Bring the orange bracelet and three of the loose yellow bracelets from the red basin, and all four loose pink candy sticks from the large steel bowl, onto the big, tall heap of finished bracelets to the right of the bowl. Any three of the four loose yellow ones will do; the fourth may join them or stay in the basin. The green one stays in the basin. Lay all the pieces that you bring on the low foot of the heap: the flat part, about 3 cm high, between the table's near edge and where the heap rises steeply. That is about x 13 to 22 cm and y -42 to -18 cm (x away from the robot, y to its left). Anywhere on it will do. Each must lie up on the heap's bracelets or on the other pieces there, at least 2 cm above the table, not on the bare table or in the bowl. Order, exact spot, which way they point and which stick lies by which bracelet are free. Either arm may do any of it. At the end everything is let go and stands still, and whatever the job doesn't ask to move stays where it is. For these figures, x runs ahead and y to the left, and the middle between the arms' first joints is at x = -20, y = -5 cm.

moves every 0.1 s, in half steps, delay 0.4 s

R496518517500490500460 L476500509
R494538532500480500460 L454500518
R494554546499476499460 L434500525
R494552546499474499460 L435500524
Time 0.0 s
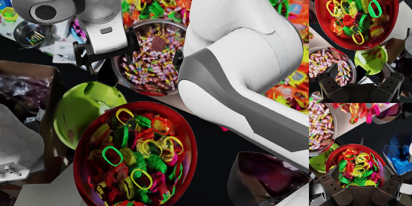C562 R520655334498600504559504419085e590574235 L471658355499600500405499469085e359574316

R491544543500474500460 L438502521
R491544543500474500465 L440500523
R492548545499472499474 L438500524
R494548546499472499483 L438500524
R494546546499472499492 L438502524
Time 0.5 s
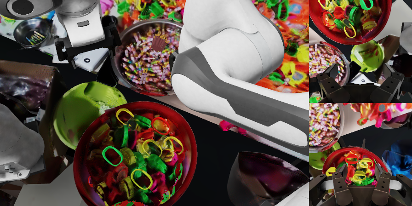C562 R519664342498600503573503432049e585569245 L459658360499600500405499468085e350580312

R494548544499472499500 L440500523
R491548543499472499500 L438500521
R491548546500470500500 L437500523
R492546545500470500500 L437502523
R491548543500472500500 L438502524
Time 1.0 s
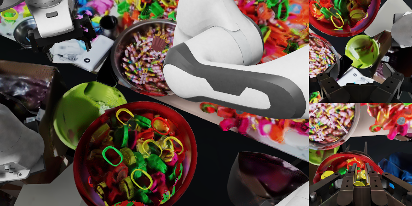C562 R518677353498600502588502453018e577566259 L443658366499600500405499468085e340590306

R491548543499472499500 L440502523
R489548545499472499500 L440500523
R492548545497474500500 L463500512
R492546545499474501500 L487500504
R493544539500476500500
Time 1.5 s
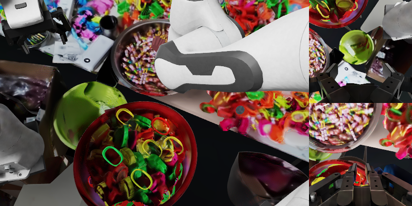C562 R516689363499600502598501478018e567566274 L428658371499600500405499468085e335600298

R491536535500480500500 Le492500515
R493530528500484500500 Le492502512
R496516517499492501500
R498514513500494500500
R497512511499492499500
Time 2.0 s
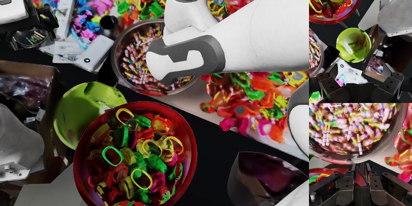C562 R514700374500600501600500502018e557569287 L422658373499600500405499469085e333605294

R496516517499492499500
R498516515
R499512511499496501500
R498512510500494500500
R497514511500494500500
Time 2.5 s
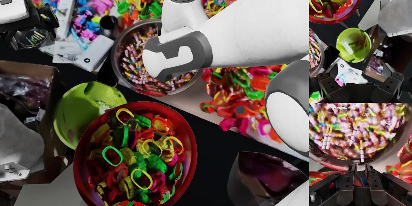C562 R513705378500600500599500511018e553572292 L422657373499600500405499469085e332605296

R497512511 Le491504511
R498506507 Le491504511
hold
hold
hold
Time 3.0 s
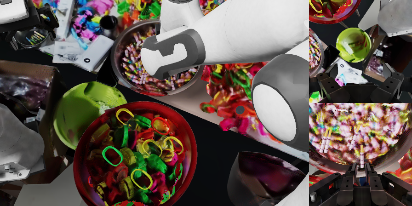C562 R513708380501600500599499515018e551574295 L422657374499600501405499468085e332605296

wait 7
R500506500
R501512499
R501516499500498500500
R503516500
R503514500
R503514500
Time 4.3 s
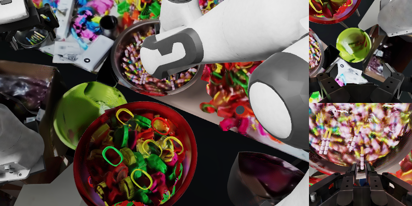C562 R513709381500600500599500515018e550574296 L422658373499600500405499468085e331605297

R500512500
R500512500
R500514500
R503516500
R500516500
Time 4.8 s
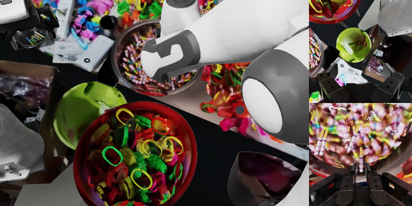C562 R513713381500600500599500516018e549576298 L422658373499600500405499469085e331605297

R500514500
R500514500
R500514500
R500516500
R500512500
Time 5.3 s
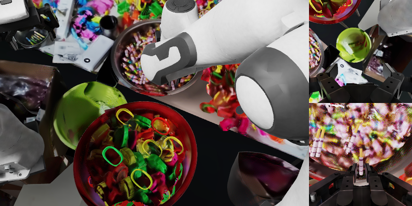C562 R513716381500600500599500516018e547577300 L422658373499600500405499469085e331605297

R501506501
hold
hold
hold
R501500501501500501482
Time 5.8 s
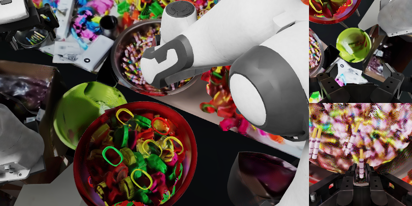C562 R513719381500600500599500516018e546578302 L422658373499600500405499469085e331605297

R501500501501500501482
R501500499500500500485
R497500497500500500493
R496500496500500500493
R497500497500500500493
R497500497
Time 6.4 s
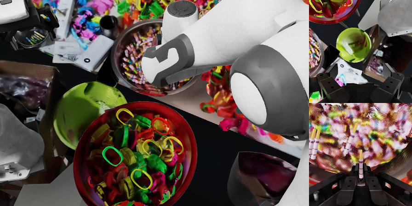C562 R514719381500600500599500516008e547578302 L422658373499600500405499469085e331605297

hold
hold
hold
hold
R513478494
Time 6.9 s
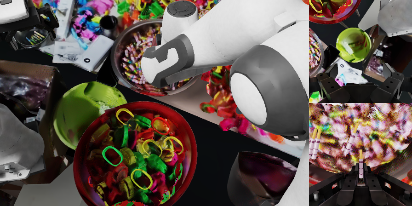C562 R514719381500600500599500516008e546578302 L422658373499600500405499469085e331605297

R525456488500502500493
R546442482500512500493
R558446480500520500493
R560466480500522497493
R555474483500524497493
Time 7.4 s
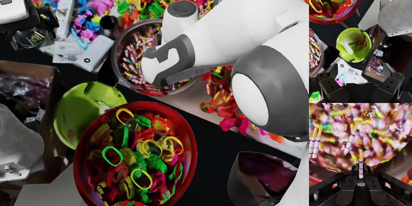C562 R514718380500600500599500516008e548577300 L422658373499600500405499469085e331605297

R553482481500524500493
R558490480500524500493
R559506481501524499493
R553516484501524499493
R549526485503524500493
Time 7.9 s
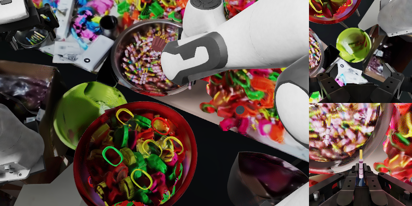C562 R527708375500600500600500496008e557571291 L422658373499600500405499469085e331605297

R549530485501524501493
R527518494500512500493
R516522499500508500493
R513526502500510500493
R521534497500510500493
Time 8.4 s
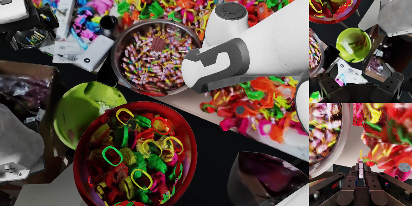C562 R541712370500600500597500474008e561569288 L422658373499600500405499469085e331605297

R514518501
R504510504
R503510503
R504518502
R506516503
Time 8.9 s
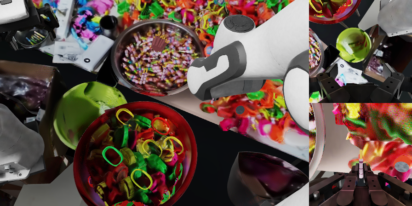C562 R546719368500600499594499465008e560571292 L422658373499600500405499469085e331605297

R504512504
R506512503
R506514503
R503510503
R501502504
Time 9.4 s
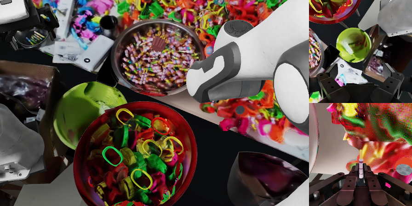C562 R547722368500600500594500465008e558572295 L422658373499600500405499469085e331605297

R501496504
R501498504
R501498504
hold
hold
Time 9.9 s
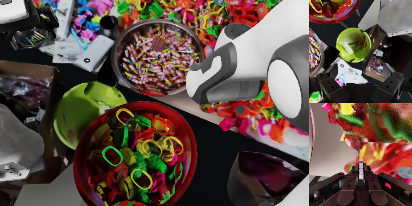C562 R547725368500600500594500465008e557573297 L422658373499600500405499469085e331605297

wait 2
R500498500500500500514
R500496500500500500511
R497482500500500500511
R496468501
R480452513
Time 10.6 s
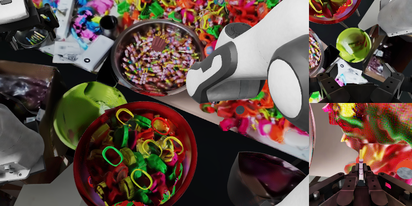C562 R547724368500600500594500465008e557573297 L422658373499600500405499469085e331605297

R465446521501498499500
R453452529
R454460526499498499500
R458472528499496499500
R455476530
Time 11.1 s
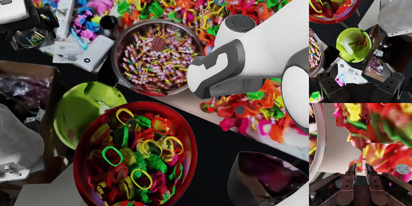C562 R545717370499600500594501466018e560571293 L422658373499600500405499469085e331605297

R452488530500498497500
R452492530499496499500
R452498533
R452502533500498500500
R449508533501496499500
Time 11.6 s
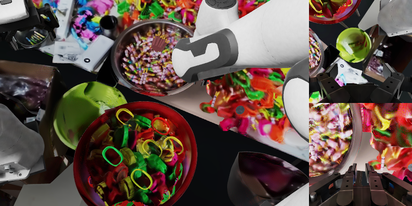C562 R532708377499600500595501469018e558571291 L422658373499600500405499469085e331605297

R448512532
R453510529500498500500
R463508525
R471506521
R484504512
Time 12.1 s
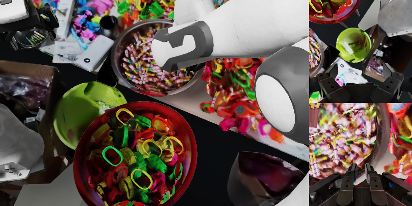C562 R519708385500600501596500472018e552574297 L422658373499600500405499469085e331605297

R487506509499498499500
R487504509
R484504512
R485504511
R488506508
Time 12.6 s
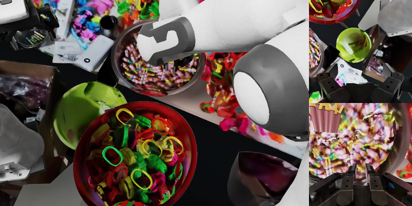C562 R512709390500600500596500473018e547578301 L422658373499600500405499469085e331605297

R485504508
R487504509
R491504505
R497502503
hold
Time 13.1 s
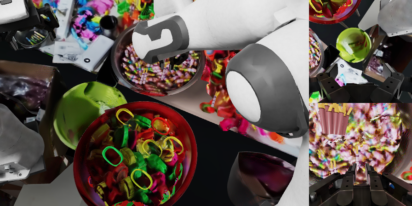C562 R508710392500600500597500474018e546579303 L422658373499600500405499469085e331605297

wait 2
R500508500
R500514500
R499518501
R499518501
R499514501
R500514503
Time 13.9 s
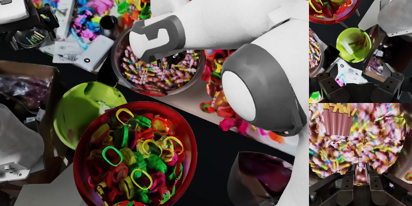C562 R507711393500600500597500474018e544580304 L422658373499600500405499469085e331605297

R500516503
R499518501
R499516501
R499516501
R500516503
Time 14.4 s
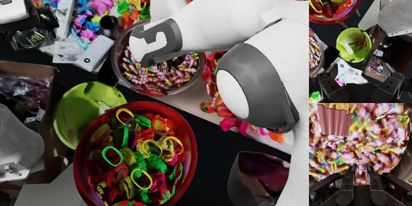C562 R507715393500600500597500474018e543582306 L422658373499600500405499469085e331605297

R500516503
R500510503
hold
hold
hold
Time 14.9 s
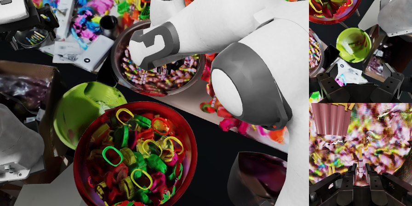C562 R506719393500600500597500474018e542583307 L422658373499600500405499469085e331605297

R499500501500500500482
R499500501500500500482
R499500501500500500485
R500500500500500500493
R500500500500500500493
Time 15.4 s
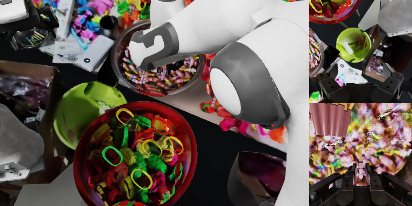C562 R506719393500600500597500474017e542584308 L422658373499600500405499469085e331605297

R500500500500500500493
R512478492
R525456486
R544442474
R552446468500502500493
R553466466
R550474468501504499493
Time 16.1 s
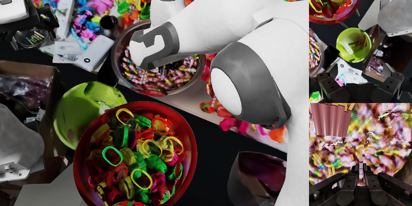C562 R507717393500600500597500474008e543583307 L422658373499600500405499469085e331605297

R550482468
R554488467501504499493
R555496466
R554500467501504499493
R552506468
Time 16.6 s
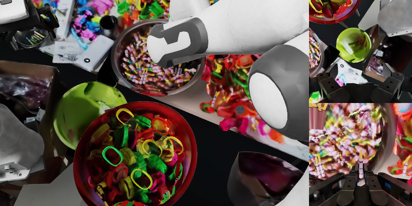C562 R519707385500600500596500472008e552574297 L422658373499600500405499469085e331605297

R552510468500504500493
R552512468
R551512470501502501493
R548516470503504500493
R548522470
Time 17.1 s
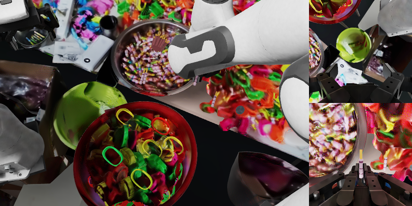C562 R533707377500600500595500468008e559571291 L422658373499600500405499469085e331605297

R526512481
R519516488
R516520488
R523530484
R515518492
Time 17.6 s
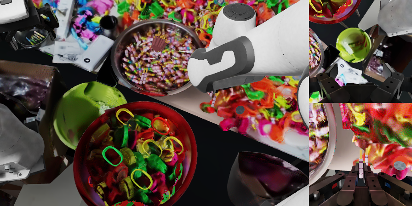C562 R546713370500600500594500465008e562569289 L422658373499600500405499469085e331605297

R504512499
R501512499
R502520496
R503518497
R501514499
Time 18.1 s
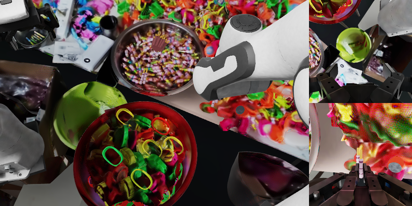C562 R549717368500600500594500465008e562570291 L422658373499600500405499469085e331605297

R503512497
R503514497
R500512497
R500506500
hold
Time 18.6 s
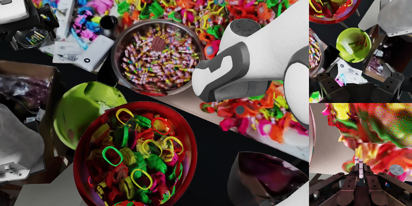C562 R550721367500600500594500465008e560571294 L422658373499600500405499469085e331605297

hold
hold
R500496500500502500520
R500496500500502500520
R497480500500500500518
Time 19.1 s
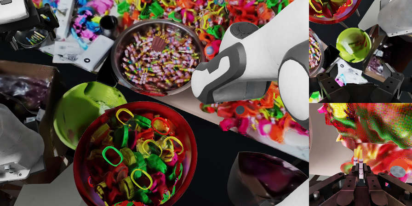C562 R550723367500600500594500466008e560572295 L422658373499600500405499469085e331605297

R494466500500500500510
R471444507
R450438513500498500500
R434442520
R435452521499496499500
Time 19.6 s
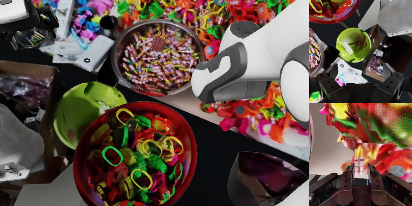C562 R550721367500600500594500465027e560571294 L422658373499600500405499469085e331605297

R444464519
R445466517499498499500
R447476516499496499500
R447482519
R445494520499498499500
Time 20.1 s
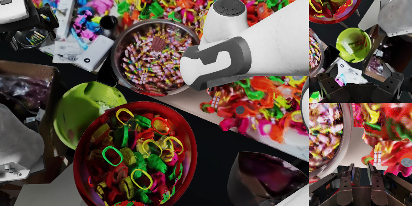C562 R536707372499600501595501467027e562569287 L422658373499600500405499469085e331605297

R441498521500498500500
R441506521500496500500
R442512520
R444518519499498499500
R442516520499496499500
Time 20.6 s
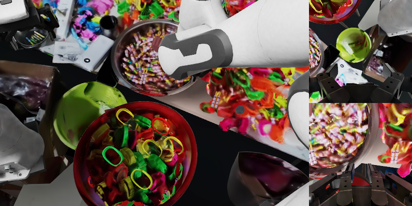C562 R522702377500600500596500470027e558570289 L422658373499600500405499469085e331605297

R442514520
R444516522500498500500
R468510513
R473510511
R473506511500498500500
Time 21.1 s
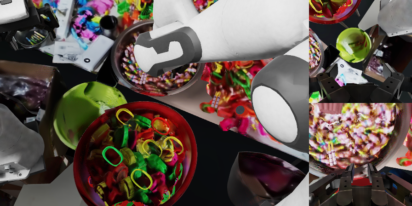C562 R506705381500600500597500474027e550574295 L422658373499600500405499469085e331605297

R461510514
R476510506
R487504506
R487500506
R481504506
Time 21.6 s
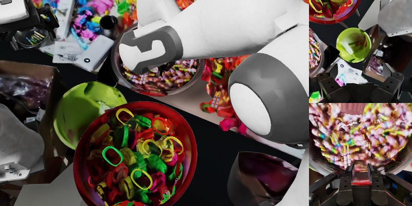C562 R495708385499600500597501476027e544578300 L422658373499600500405499469085e331605297

R483506505
R488506505499498499500
R488502505
R486504505
R488504505
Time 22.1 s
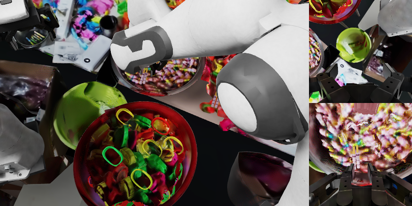C562 R492710386500600500597500476027e542580302 L422658373499600500405499469085e331605297

R496502504
hold
hold
hold
R501504499
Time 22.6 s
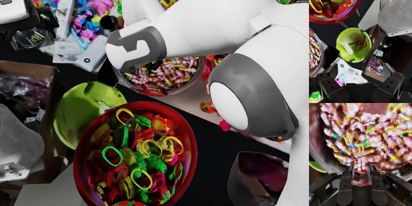C562 R489711387500600500597500477027e540582304 L422658373499600500405499469085e331605297

R501510499
R500516500
R499518501
R499516501
R499514501501498501500
R499510501
R500512500
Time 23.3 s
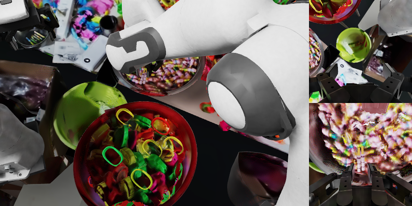C562 R489713387500600499597500477027e539583305 L422658373499600500405499469085e331605297

R500514500
R500516500
R500518500
R499516501
R499516501
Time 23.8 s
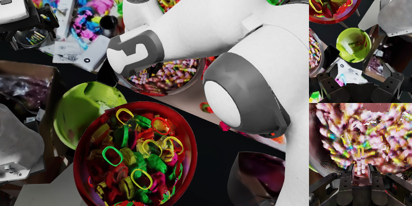C562 R489715388500600500597500478027e538584306 L422658373499600500405499469085e331605297

R499510501
R499504501
hold
hold
hold
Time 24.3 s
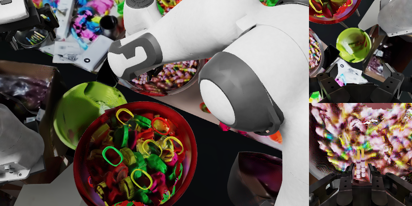C562 R489719387500600500597500478027e537585307 L422658373499600500405499469085e331605297

hold
R499500499500498500473
R500500500500498500473
R500500500500500500476
R501500499501500499485
R500500500501500499485
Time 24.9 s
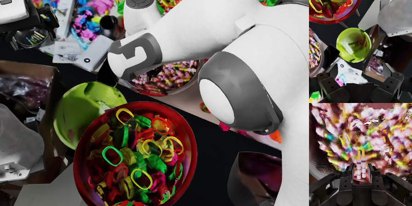C562 R489719388500600500598500478025e537586307 L422658373499600500405499469085e331605297

R499500499501500499485
hold
hold
hold
R516476494
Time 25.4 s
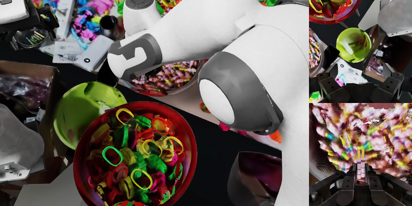C562 R489719388500600500598500478015e538585307 L422658373499600500405499469085e331605297

R530452489
R549440482
R555448480499502501490
R559470479
R558476480500504500490
R558482480
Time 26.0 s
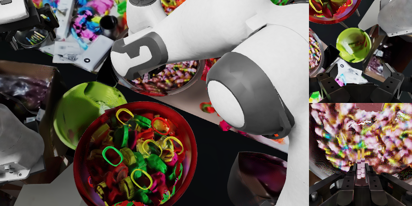C562 R493713386500600501598500478015e541582304 L422658373499600500405499469085e331605297

R558488480500504500490
R559498479500504500490
R559500481500504500490
R559504479500504500490
R560506480
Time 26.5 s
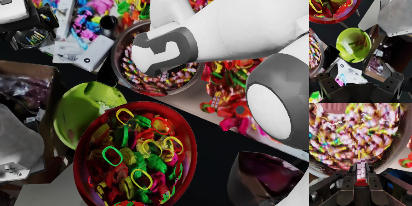C562 R510706381500600500597500474015e551574295 L422658373499600500405499469085e331605297

R560508480501504501490
R558508480
R558506480500504500490
R558506480
R559506481500504500490
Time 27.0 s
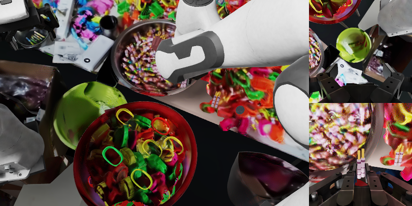C562 R524707376500600500596500471015e557571291 L422658373499600500405499469085e331605297

R560508480
R560512480501504501490
R557516483
R532510490
R523516493
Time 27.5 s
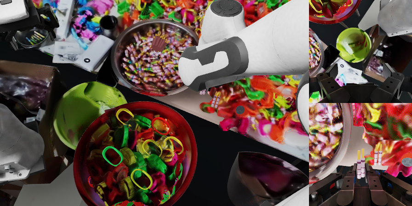C562 R539709370500600500594500467015e562569288 L422658373499600500405499469085e331605297

R519520494
R529528493
R518518499
R504514502
R501516501
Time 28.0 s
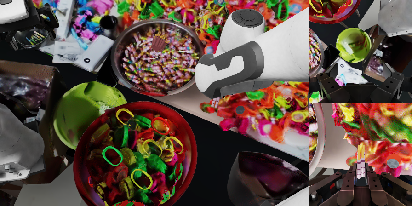C562 R549713367500600500594500465015e565569287 L422658373499600500405499469085e331605297

R504522502
R504520502
R501514501
R501512501
R503516503
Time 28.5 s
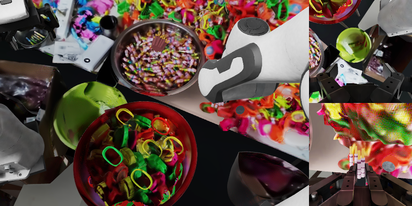C562 R553718365500600500594500465015e564570290 L422658373499600500405499469085e331605297

R501514501
R500506503
hold
hold
hold
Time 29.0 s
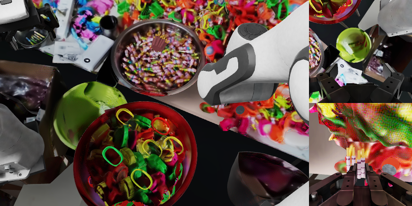C562 R554722365500600500594500465015e562571293 L422658373499600500405499469085e331605297

hold
R499498501500502500514
R500498500500502500508
R497482500500502500508
R494468497
R483456491501518499500
R475460485503534500500
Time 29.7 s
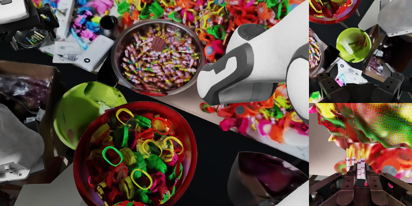C562 R554722366500600500594500465018e562571293 L422658373499600500405499469085e331605297

R461464478504536499500
R454462477503536500500
R450460475504538499500
R450462475506538500500
R456470475506538500500
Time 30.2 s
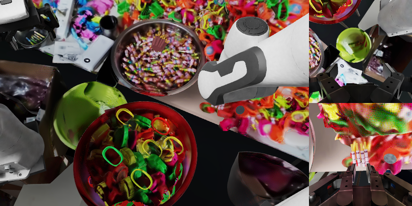C562 R550714364499600502587501450022e566568285 L422658373499600500405499469085e331605297

R457472477503536500500
R463474483503536500500
R464474484504538499500
R470478484504538499500
R474480483504538499500
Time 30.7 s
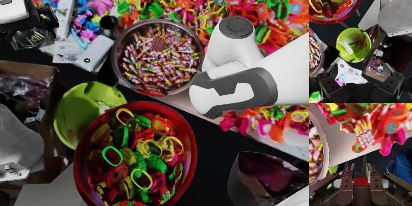C562 R537704358500600506565505424022e569566273 L422658373499600500405499469085e331605297

R475482488504538502500
R475486488506536500500
R472490485504536499500
R471490483504538499500
R471492486504538502500
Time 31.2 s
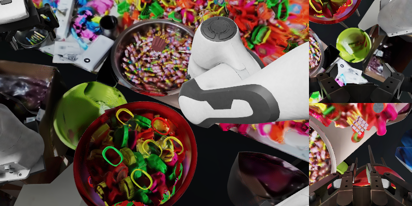C562 R529698354501600508535507407022e570565267 L422658373499600500405499469085e331605297

R471494489506538500500
R469500487503538500500
R468502486504536499500
R468506489503536500500
R469510487506538500500
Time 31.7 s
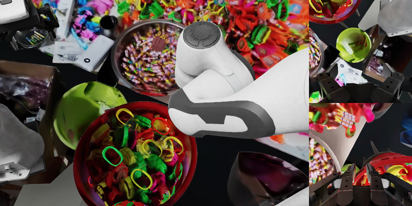C562 R521696350504599511498511401022e569565263 L422658373499600500405499469085e331605297

R468514489506538500500
R468516489506536500500
R469516490503534500500
R473514492503530500500
R479512495503524500500
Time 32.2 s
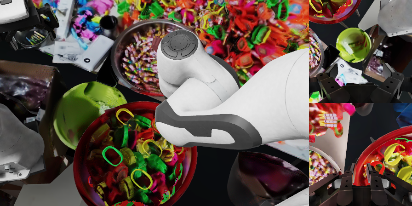C562 R513696347507599512468514406022e566565263 L422658373499600500405499469085e331605297

R483510494503518500500
R486510497503514500500
R486508497503514500500
R486508497503514500500
R486508497503514500500
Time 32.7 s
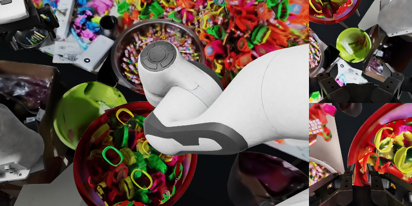C562 R507700344510599513444516418022e562566266 L422658373499600500405499469085e331605297

R489506499500512500500
R494506500
R497502503
hold
hold
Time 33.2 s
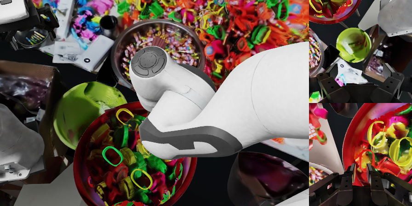C562 R504701342511598513435517426022e560566268 L422658373499600500405499469085e331605297

hold
R499508501500500500494
R500514503501500501494
R503516506
R505516506503502500500
R504514504
R501516504
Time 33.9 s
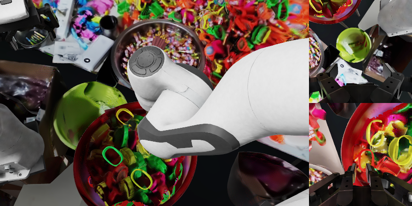C562 R504702343512599512434517427018e560566270 L422658373499600500405499469085e331605297

R503514503500502500500
R504514504
R501514504
R500516506
R503516506
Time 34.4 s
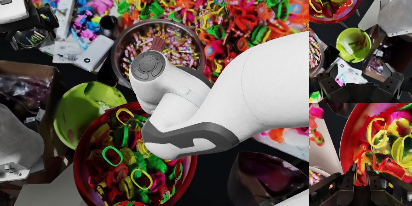C562 R504706343512598513433518428016e558567273 L422658373499600500405499469085e331605297

R503514506
R501514504
R501516504
R501516504
R503514506
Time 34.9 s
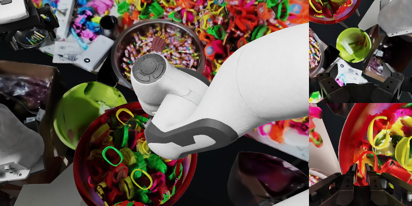C562 R505709344512598513433517428016e557567277 L422658373499600500405499469085e331605297

R501506504
hold
hold
hold
hold
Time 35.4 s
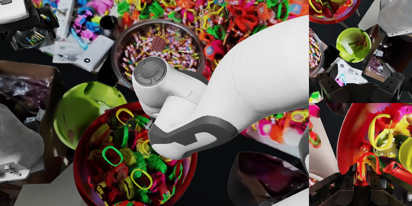C562 R505712345512598513433517428016e556568280 L422658373499600500405499469085e331605297

R500500500500502500484
R500500500500502500484
R500500500500500500487
R500500500500500500494
R500500500500500500494
R500500500500500500494
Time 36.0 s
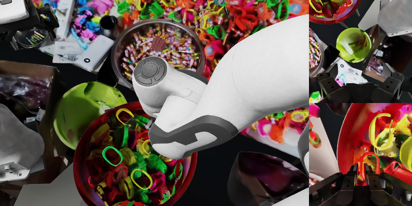C562 R505712345512598513432518429010e556568280 L422658373499600500405499469085e331605297

R500470497
R502442493
R527416494500494500494
R551418494497486500494
R566442502496476501494
R561458504494466500494
R551472502494462500494
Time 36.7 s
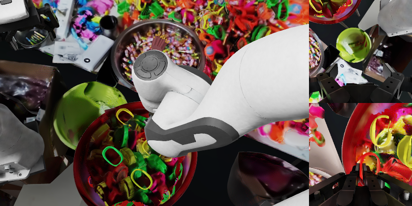C562 R506705345512598514433518428006e559567274 L422658373499600500405499469085e331605297

R551474502494462500494
R552480504496464501494
R554488502496464501494
R551496502496462501494
R551498505497462500494
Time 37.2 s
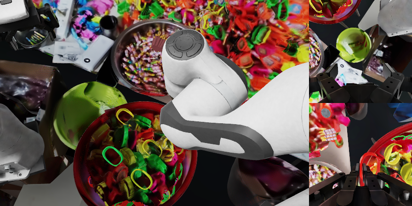C562 R520692346509599513455516412006e569566256 L422658373499600500405499469085e331605297

R549506506496462498494
R549510506496462498494
R546514506497462500494
R546516506497464500494
R547518504497464500494
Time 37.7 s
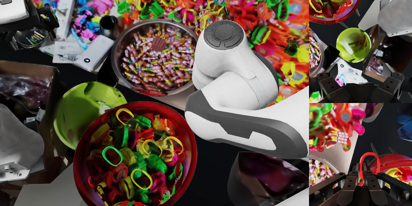C562 R533690347506599512488512402006e577567250 L422658373499600500405499469085e331605297

R548516505497462500494
R548516508496462501494
R549518506496462501494
R548518508497462500494
R546518506497462500494
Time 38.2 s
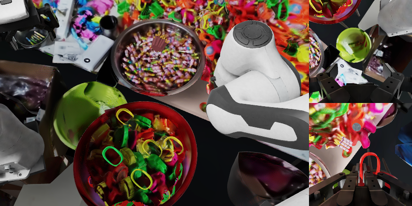C562 R545693348503599510522509403005e581567251 L422658373499600500405499469085e331605297

R546518506496464498494
R549518509496464498494
R549516509496462498494
R549518509497462500494
R551518508497462500494
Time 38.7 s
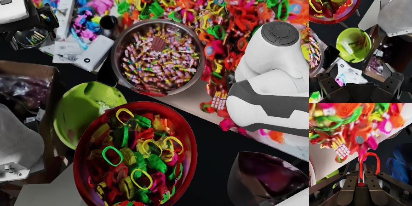C562 R558698349500600507555505416005e584567254 L422658373499600500405499469085e331605297

R552520509497462500494
R552520509496462498494
R553518511496464498494
R553524508497470500494
R553530508499474501494
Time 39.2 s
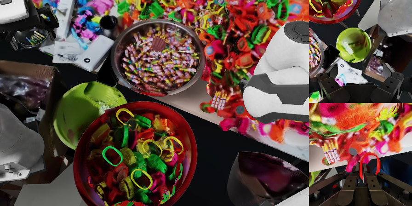C562 R571702351500600503580502440005e585567259 L422658373499600500405499469085e331605297

R545536508500486500494
R532536509
R520530507
R511516503
R508514503
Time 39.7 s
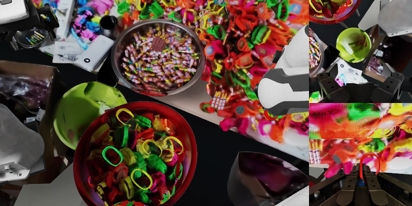C562 R584709353500600500593500464005e585567267 L422658373499600500405499469085e331605297

R503516503
R504522502
R504518502
R504514502
R504514502
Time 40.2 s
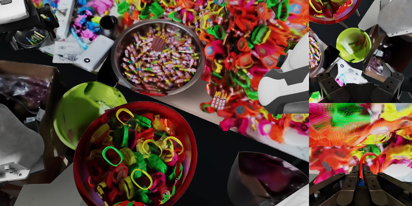C562 R589714353500600500594500465005e581567276 L422658373499600500405499469085e331605297

R503516503
R503512503
R503506503
hold
hold
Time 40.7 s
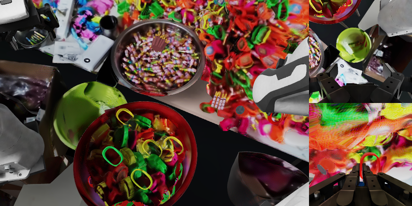C562 R590719353500600500594500465005e576568282 L422658373499600500405499469085e331605297

hold
R500498500500502500514
R500496500500502500511
R496480498500500500510
R493466498
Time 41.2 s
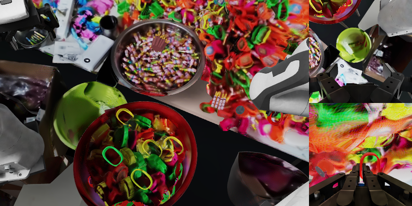C562 R590720354500600500594500465005e575568284 L422658373499600500405499469085e331605297

R469446487501512501500
R450438478501522501500
R426438470503530500500
R425444471503536500500
R433454474504538499500
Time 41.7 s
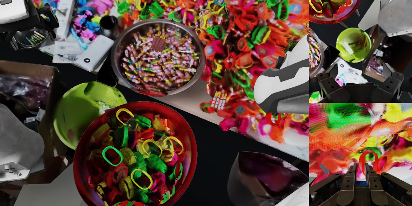C562 R588714354500600501592500462016e580567275 L422658373499600500405499469085e331605297

R442460478504538499500
R453466481504538499500
R456472481503538500500
R454478482503538500500
R453482481503540500500
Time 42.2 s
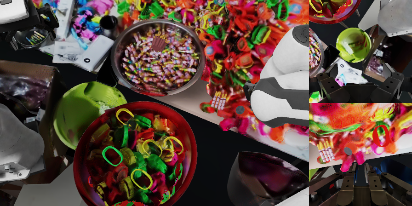C562 R570700348500600504576503435016e588568253 L422658373499600500405499469085e331605297

R453488481504538499500
R453492481506538500500
R453498481506538500500
R453502481506538500500
R453506481503538500500
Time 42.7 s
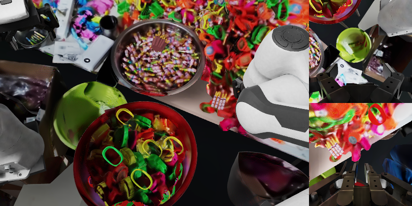C562 R559695344501600507552505415016e587570245 L422658373499600500405499469085e331605297

R453510484503538500500
R451512485503538500500
R451514485506538500500
R450512484506538500500
R453512484506538500500e482494516
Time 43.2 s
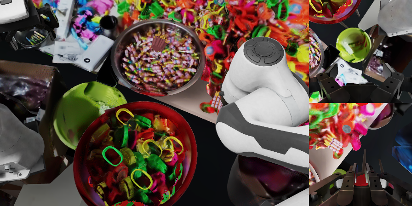C562 R547695339503599510519509402016e584570242 L422658373499600500405499469085e331605297

R450512484503538500500e481492523
R448512485503538500500
R448512485504540499500
R450512484506540500500
R453512484506536500500
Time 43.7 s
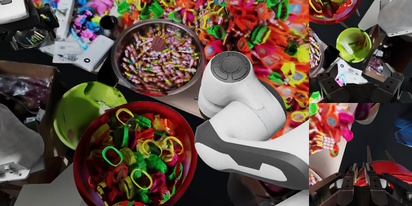C562 R535698335506599512484513402016e578568245 L422658373499600500405499469085e331605297

R459510488503530500500
R466508490501522499500
R475506493501518499500
R480504493503516500500
R485504495503512500500
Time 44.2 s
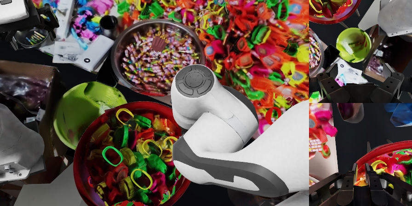C562 R522701331510599513452516413016e572567250 L422658373499600500405499469085e331605297

R486504497500510500500
R487504498500510500500
R486504497500510500500
R486504497501510499500
R489504497501508499500
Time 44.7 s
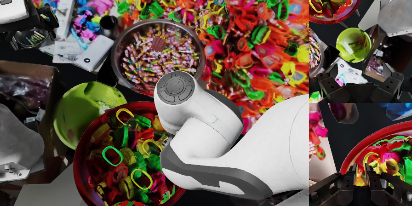C562 R516702329512598513441517421016e568566253 L422658373499600500405499469085e331605297

R496502501
hold
R504500502
hold
hold
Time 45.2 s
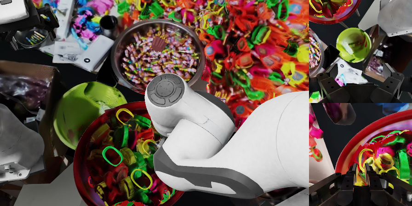C562 R513703328513598512435517426016e566566255 L422658373499600500405499469085e331605297

R501504501
R503510503
R503516503501502501500
R501518501
R501518501
R501516501
R501512501
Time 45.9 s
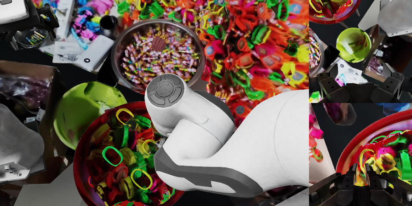C562 R513704328513598512435518426016e565566256 L422658373499600500405499469085e331605297

R501512501501502501500
R501512501
R501518501504500502500
R503518503
R501516501
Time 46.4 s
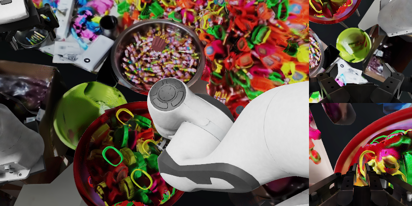C562 R514708329512598513434518427016e563566259 L422658373499600500405499469085e331605297

R501514501500502500500
R500512503
R499506501
hold
hold
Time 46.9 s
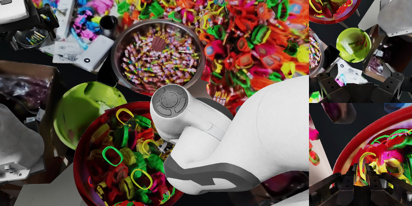C562 R515711329512598515434519428016e561566262 L422658373499600500405499469085e331605297

hold
hold
R500500500501500501484
R500498500501500501484
R500498500500500500487
R501500499500500500494
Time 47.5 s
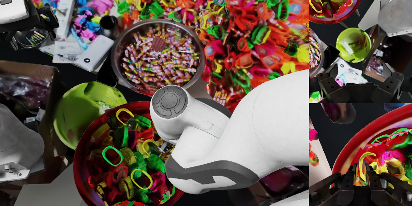C562 R514713329512598515433519428016e560566264 L422658373499600500405499469085e331605297

R500500500500500500494
R500500500500500500494
hold
hold
R500470497
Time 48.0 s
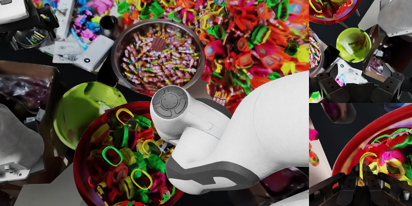C562 R514712329512598515433519428006e561566263 L422658373499600500405499469085e331605297

R502440496
R522416504500490500494
R546422512497480500494
R558448522494470500494
R553462522494462500494
R543472518494460500494
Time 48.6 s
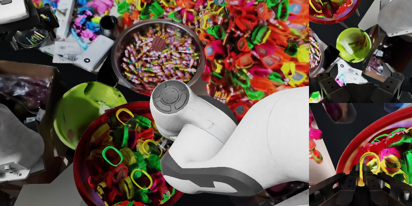C562 R515705329512598516434519427006e565566256 L422658373499600500405499469085e331605297

R545476516496462498494
R542480519496462498494
R542486519496462498494
R544494519496462498494
R544498519496460498494
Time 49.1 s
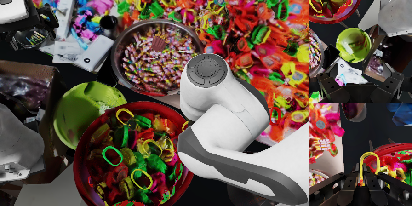C562 R527692334508599515459516410006e578569242 L422658373499600500405499469085e331605297

R544504519496460498494
R543508520496462498494
R542514519496462498494
R540518520496462498494
R540520520496462498494
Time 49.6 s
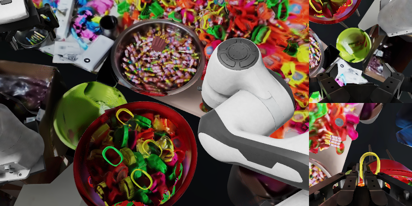C562 R537690339504599513494513401005e584570240 L422658373499600500405499469085e331605297

R539518522496462498494
R539520522496460498494
R539520522496460498494
R540520520496462498494
R540518520496462498494
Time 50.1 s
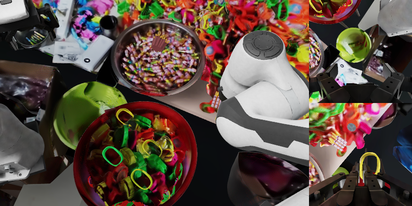C562 R548694343502599510529509405005e586570245 L422658373499600500405499469085e331605297

R540520520497462500494
R539522522496462498494
R540522520496462498494
R543520523496460498494
R544522522496460498494
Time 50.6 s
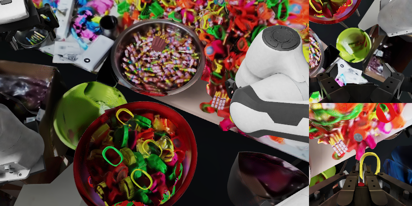C562 R557698347500600506561505421005e587568253 L422658373499600500405499469085e331605297

R544524522496462498494
R543528523496462498494
R543530523496464498494
R539536519497480500494
R529536517
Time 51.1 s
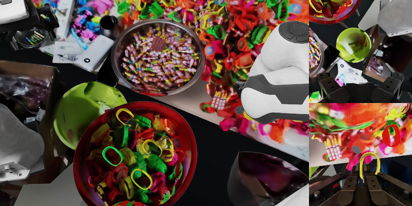C562 R568704352499600502585502447005e586567262 L422658373499600500405499469085e331605297

R521534514
R511520509
R508516506
R506516503
R508522503
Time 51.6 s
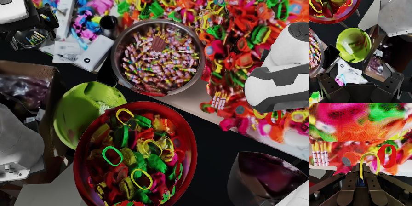C562 R577712356500600500594500465005e581567275 L422658373499600500405499469085e331605297

R504520504
R504516504
R507514505
R507514502
R503512503
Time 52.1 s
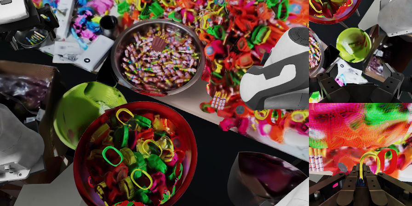C562 R579716357500600500594500465005e575567282 L422658373499600500405499469085e331605297

R501506504
R503502503
hold
hold
hold
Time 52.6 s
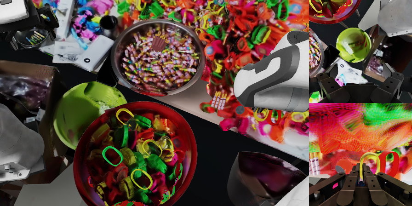C562 R579720357500600500594500465005e570568286 L422658373499600500405499469085e331605297

R503500500500500500514
R503498500500500500511
R497482500500500500510
R492464497
R465442486501510501500
R447434472503520500500
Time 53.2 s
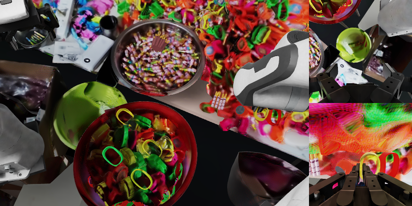C562 R580720358500600500594500465015e573568284 L422658373499600500405499469085e331605297

R424434464504528499500
R417438462503536500500
R425448465503538500500
R435452470504538499500
R447462475504540499500
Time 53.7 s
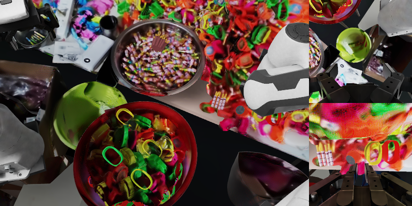C562 R572708355499600502590502456016e584567270 L422658373499600500405499469085e331605297

R449466476503540500500
R452474477503540500500
R450476478506538500500
R450484475506538500500
R450488475504540502500
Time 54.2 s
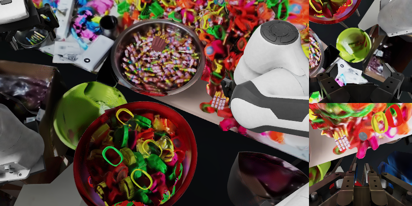C562 R554696347500600505569504428016e590569253 L422658373499600500405499469085e331605297

R449494476503540500500
R447498478504538499500
R447502478506538500500
R447506478504540502500
R447508478504540502500
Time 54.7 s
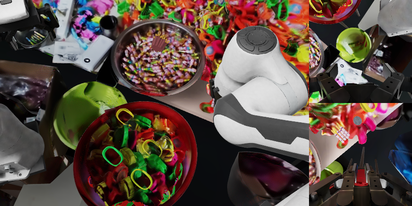C562 R541692342501600508539507408016e589570247 L422658373499600500405499469085e331605297

R447508478503540500500
R446506479506538500500
R446504479506538500500
R444506478504540502500
R444506478503540500500
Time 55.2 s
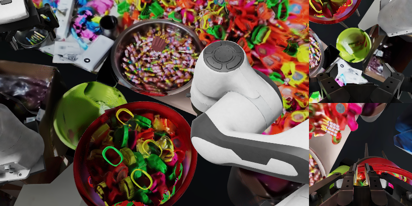C562 R528693336504599511504511401016e584569247 L422658373499600500405499469085e331605297

R442506478503538500500
R442506478506538500500
R447506478504536502500
R456506481503530500500
R464504487503524500500
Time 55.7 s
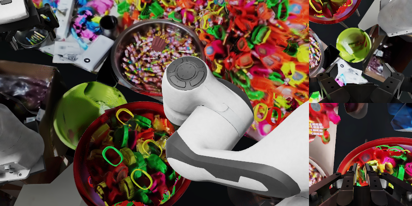C562 R515694330507599512469514406016e577567250 L422658373499600500405499469085e331605297

R479500495501514499500
R485500495501512499500
R485502495500514500500
R479504492501512501500
R482502492500510500500
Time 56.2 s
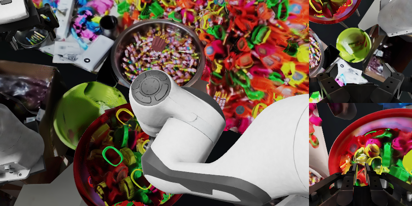C562 R503695325510599513445516418016e570566253 L422658373499600500405499469085e331605297

R485500495503508500500
R485500495501508499500
R485502495501508499500
R490502498500508500500
R494500500
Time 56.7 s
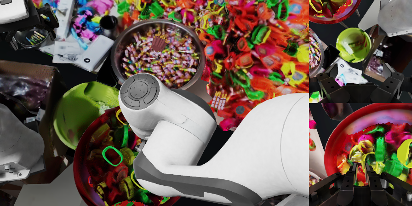C562 R499696323511599513437517424016e568566255 L422658373499600500405499469085e331605297

hold
hold
hold
R501506501
R503512503501500501500
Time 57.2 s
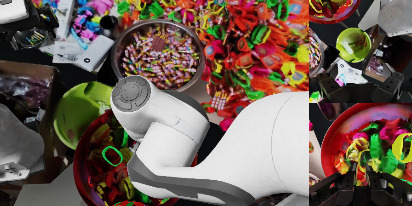C562 R497696322512599513433517427016e566566256 L422658373499600500405499469085e331605297

R501516504501500504500
R503516506
R503514506501500504500
R504514507
R503514506501498504500
R503514506
R500514506
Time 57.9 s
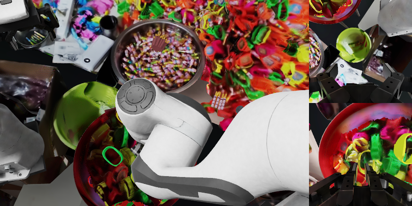C562 R498699323510599513433516428016e565566257 L422658373499600500405499469085e331605297

R503516506
R501516504
R501516504
R500516503
R501516504e484502506
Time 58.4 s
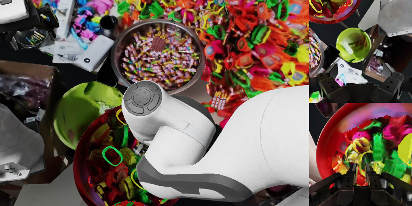C562 R498702324507599513433515427016e564566259 L422658373499600500405499469085e331605297

R501516504501500501500e484502504
R500512503
R499508501
hold
hold
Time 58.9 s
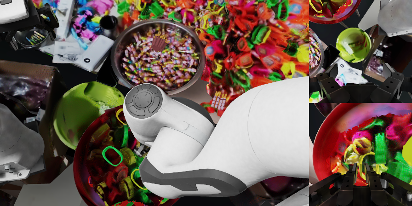C562 R499706325507599513433515427016e561566262 L422658373499600500405499469085e331605297

hold
hold
R500500500500500500484
R500498500500500500484
R500498500500500500488
R500498500500500500494
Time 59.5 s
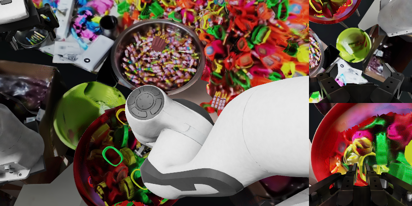C562 R499707325507599513433515427016e560566263 L422658373499600500405499469085e331605297

R500498500500500500494
R500498500500500500494
R503470497
R506444497
R529422508500492500494
R550428519497484500494
R561448528496474501494
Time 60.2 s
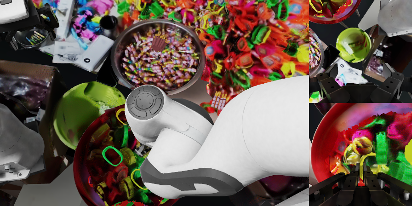C562 R499707325507599513433514427006e561566261 L422658373499600500405499469085e331605297

R553462525497466500494
R542472519496464498494
R543476520496464498494
R543482523496462498494
R546488523499462499494
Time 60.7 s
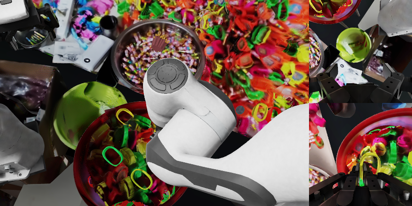C562 R508691329505599514444514418006e573567247 L422658373499600500405499469085e331605297

R546498520499464499494
R544502522497464500494
R541510522496462498494
R540514523496462498494
R537518523497464500494
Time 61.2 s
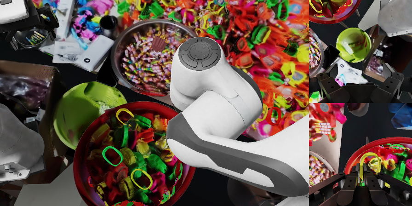C562 R520686336503599512478512403006e580569244 L422658373499600500405499469085e331605297

R537520523497464500494
R539522522499462499494
R537522520499462499494
R536522521497464500494
R536522521496464498494
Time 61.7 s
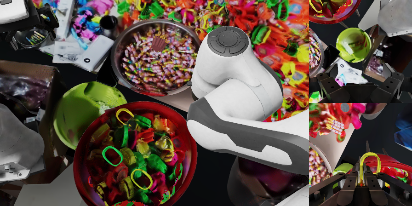C562 R530688340500600509509509401006e583569246 L422658373499600500405499469085e331605297

R537522523497462497494
R537522526499462499494
R537522523497464500494
R540522523496464498494
R539522524497462497494
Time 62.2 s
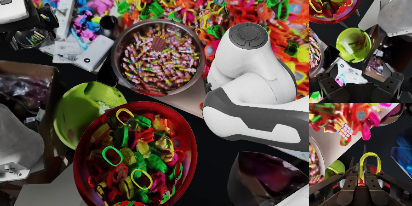C562 R540694346499600507546506411006e584567253 L422658373499600500405499469085e331605297

R540522526499462499494
R540522523497462500494
R541522525496464498494
R543524526497464497494
R543526526499462499494
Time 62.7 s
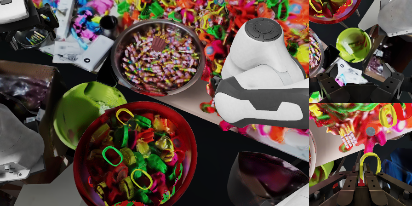C562 R549699351499600504571503429006e583567260 L422658373499600500405499469085e331605297

R544532525499468499494
R543534526497474500494
R533540524497486500494
R523538519
R516532512
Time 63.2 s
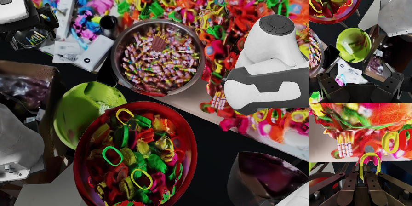C562 R560705356500600501590501457006e580566270 L422658373499600500405499469085e331605297

R508516506
R507516505
R504518504
R507522505
R504518504
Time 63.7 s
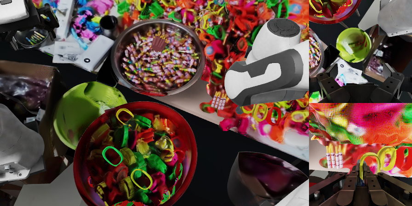C562 R568714361500600500594500465006e572567282 L422658373499600500405499469085e331605297

R501514504
R503516503
R504518504
R504512504
R503504503
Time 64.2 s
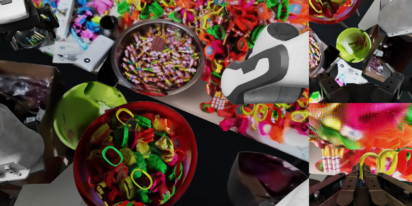C562 R569717361500600500594500465006e569568286 L422658373499600500405499469085e331605297

hold
hold
hold
R500498500501500499514
R500498500501500499511
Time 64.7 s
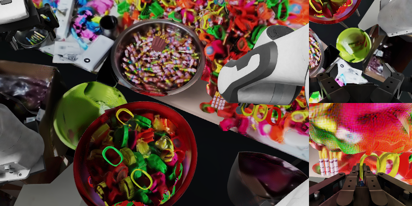C562 R569720362500600500593500465006e566569289 L422658373499600500405499469085e331605297

R496482498500500500510
R493466498
R466442496501508501500
R441434489503516500500
R416436482503526500500
R410440482501536499500
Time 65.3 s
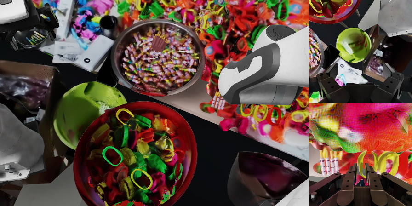C562 R569718362500600500594500465016e568569286 L422658373499600500405499469085e331605297

R417446486503538497500
R425450490504538499500
R440460490504540499500
R445466490503540500500
R445472490503538500500
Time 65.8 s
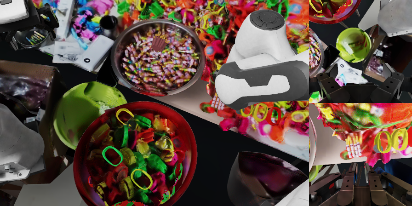C562 R551702359499600502584502445016e579566271 L422658373499600500405499469085e331605297

R444476492504538502500
R444484489504540499500
R442490490504540499500
R441496492504538499500
R442502493504538502500
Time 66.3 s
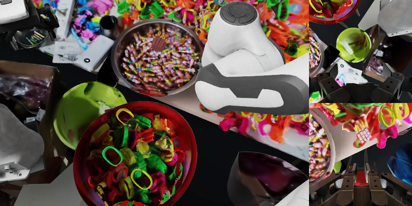C562 R535693357500600506559505419016e579566265 L422658373499600500405499469085e331605297

R442506493504540502500
R441508492504540502500
R439508493504538499500
R441510494504538499500
R441510494504540499500
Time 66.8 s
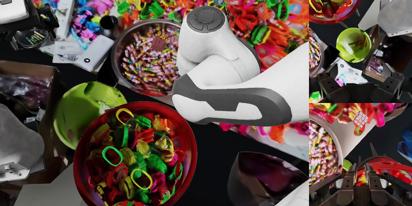C562 R521691354502600510526509404016e574566265 L422658373499600500405499469085e331605297

R444508495504540499500
R439508493506538500500
R439508493506538500500
R438510492503538500500
R437508493503538500500
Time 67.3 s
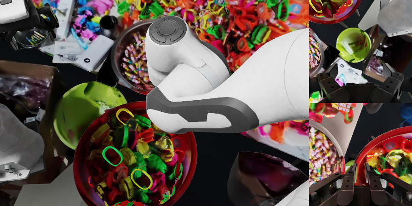C562 R506693352505599512490512401016e566566270 L422658373499600500405499469085e331605297

R441506494504536499500
R449506495504530499500
R461508495503524500500
R477504499503512500500
R483504499501510499500
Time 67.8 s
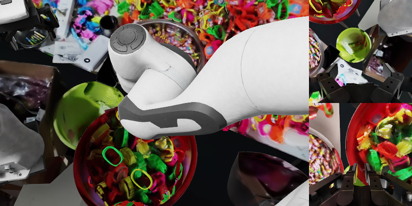C562 R490694349508599513457515411016e558567275 L422658373499600500405499469085e331605297

R480502496501512499500
R476504497501510499500
R479504498501508499500
R486504499501508499500
R485502498501508499500
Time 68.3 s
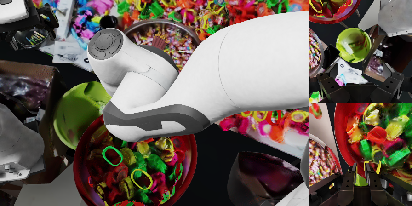C562 R483695348510599513442516420016e554568278 L422658373499600500405499469085e331605297

R482504498501508499500
R486504499500508500500
R493502501
hold
hold
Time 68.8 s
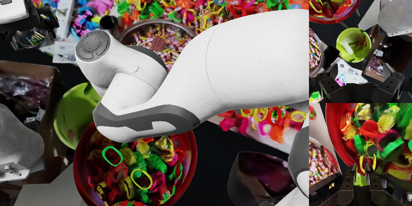C562 R479696347511599513436517425016e551569280 L422658373499600500405499469085e331605297

hold
R499506501
R500512503
R501518504501500499500
R501518507
R501516507503502497500
R501514507
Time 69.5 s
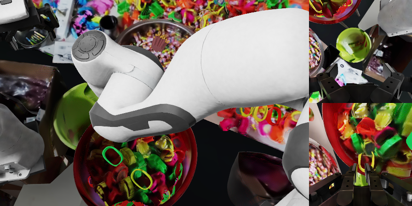C562 R477696348512599512435517426016e550570281 L422658373499600500405499469085e331605297

R500512506
R501512504
R501514504
R501518504
R501518504
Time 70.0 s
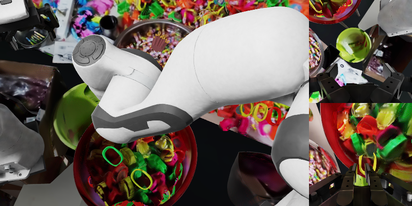C562 R478700348513598513434518427016e548571283 L422658373499600500405499469085e331605297

R503516506501500499500
R503516506
R501518504
R500518506
R501510504
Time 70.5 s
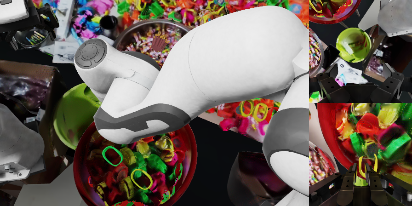C562 R478703349514598513434519427016e547571285 L422658373499600500405499469085e331605297

R500504503
hold
hold
hold
R500500500500500500484
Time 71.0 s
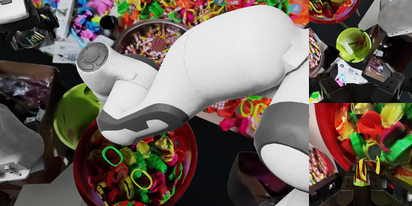C562 R479707350514598513434519427016e545572287 L422658373499600500405499469085e331605297

R500500500499500499484
R500500500499500499487
R500500500500500500494
R497500500500500500494
R500500500500500500494
hold
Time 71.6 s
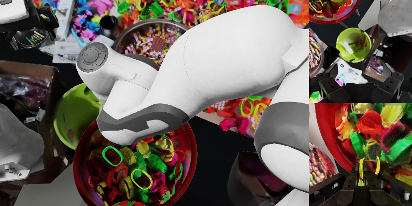C562 R479706350514598513434519427006e545572287 L422658373499600500405499469085e331605297

hold
R501472499
R503444494
R528422498499494499494
R552424504497488500494
R567450512496476501494
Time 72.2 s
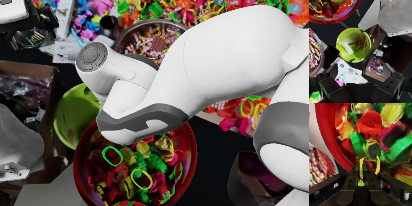C562 R479706350514598513434519427006e546572286 L422658373499600500405499469085e331605297

R559462511496466501494
R549474506494462500494
R548478508496462501494
R552486509496464501494
R553490508496464501494
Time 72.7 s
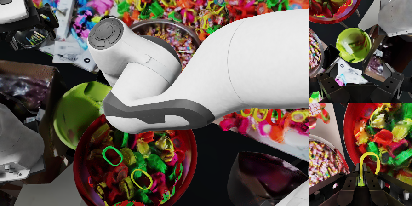C562 R489690351513598514445519419006e557567276 L422658373499600500405499469085e331605297

R551498508494462500494
R548502511496462501494
R548510511496464501494
R548514508496464501494
R545518508496462501494
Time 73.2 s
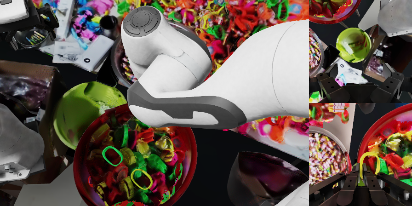C562 R501686354509599513476515404006e565566269 L422658373499600500405499469085e331605297

R543518509496462501494
R544518506496464501494
R544518506496464501494
R543518509496462501494
R543518509496462501494
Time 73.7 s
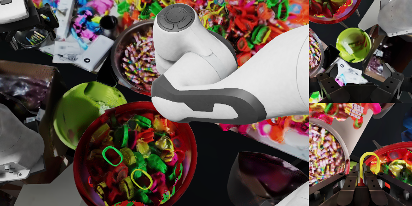C562 R513689356506599512510511401006e569565268 L422658373499600500405499469085e331605297

R543518509496464501494
R543520509496464501494
R543522509496464501494
R543520512496464501494
R545520511494462500494
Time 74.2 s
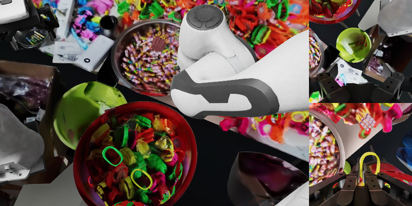C562 R524694358503600509543507410005e572566269 L422658373499600500405499469085e331605297

R545522511496462501494
R545522511496464501494
R545522511497464500494
R546524509496462498494
R546524512496462501494
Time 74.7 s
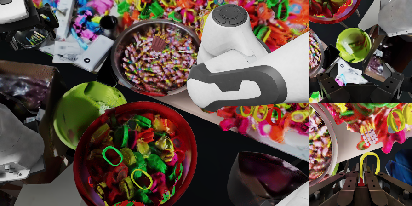C562 R536699361501600505571503430005e573566272 L422658373499600500405499469085e331605297

R550528514496470501494
R549532515499476501494
R539538510500486500494
R528538507
R521530505
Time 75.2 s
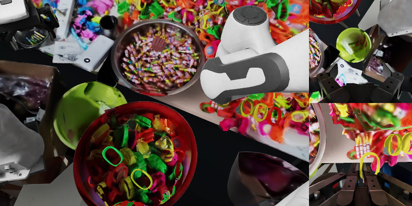C562 R549705363500600501590500457005e571566277 L422658373499600500405499469085e331605297

R511516503
R507514502
R503516503
R504522502
R503518503
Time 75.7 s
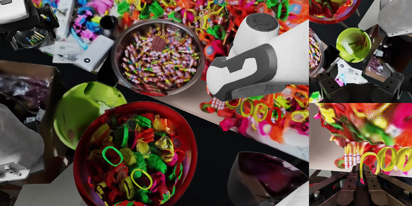C562 R557713365500600500594500465005e567568285 L422658373499600500405499469085e331605297

R503514503
R503512503
R504516502
R501512501
R500506503
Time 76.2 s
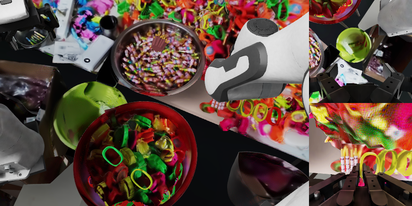C562 R558717365500600500594500465005e564569289 L422658373499600500405499469085e331605297

hold
hold
hold
hold
R500498500500500500514
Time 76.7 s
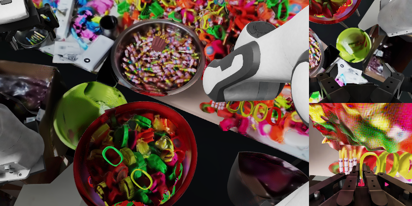C562 R559720365500600500594500465005e562570291 L422658373499600500405499469085e331605297

R500496500500500500514
R500486500500500500514
R501474499500500500505
R502454496
R502444490
R501428480
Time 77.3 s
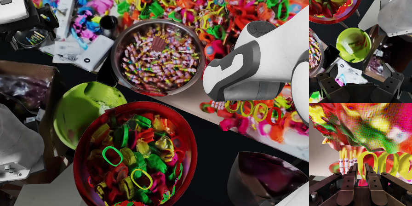C562 R559719366500600501594500465020e564570289 L422658373499600500405499469085e331605297

R503418473
R504412466
R502414463
R503454476
R500488492
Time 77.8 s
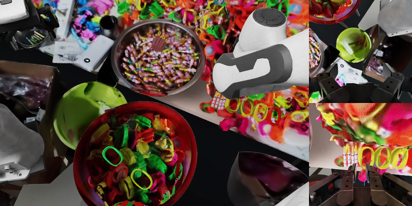C562 R559706364500600501594501465020e572567278 L422658373499600500405499469085e331605297

R503510500
R499506501
hold
hold
hold
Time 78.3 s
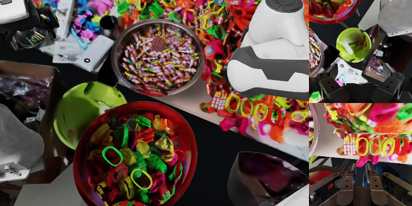C562 R559693359500600500594500465020e583567262 L422658373499600500405499469085e331605297

hold
hold
hold
hold
hold
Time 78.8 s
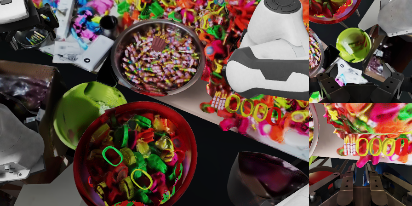C562 R559693359500600500594500465020e583566262 L422658373499600500405499469085e331605297

hold
hold
hold
hold
hold
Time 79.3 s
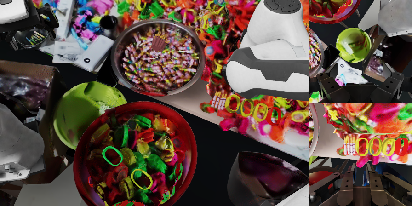C562 R559693359500600500594500465020e583566262 L422658373499600500405499469085e331605297

hold
hold
hold
hold
hold
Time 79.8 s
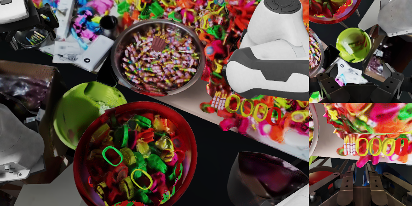C562 R559693359500600500594500465020e583566262 L422658373499600500405499469085e331605297

done
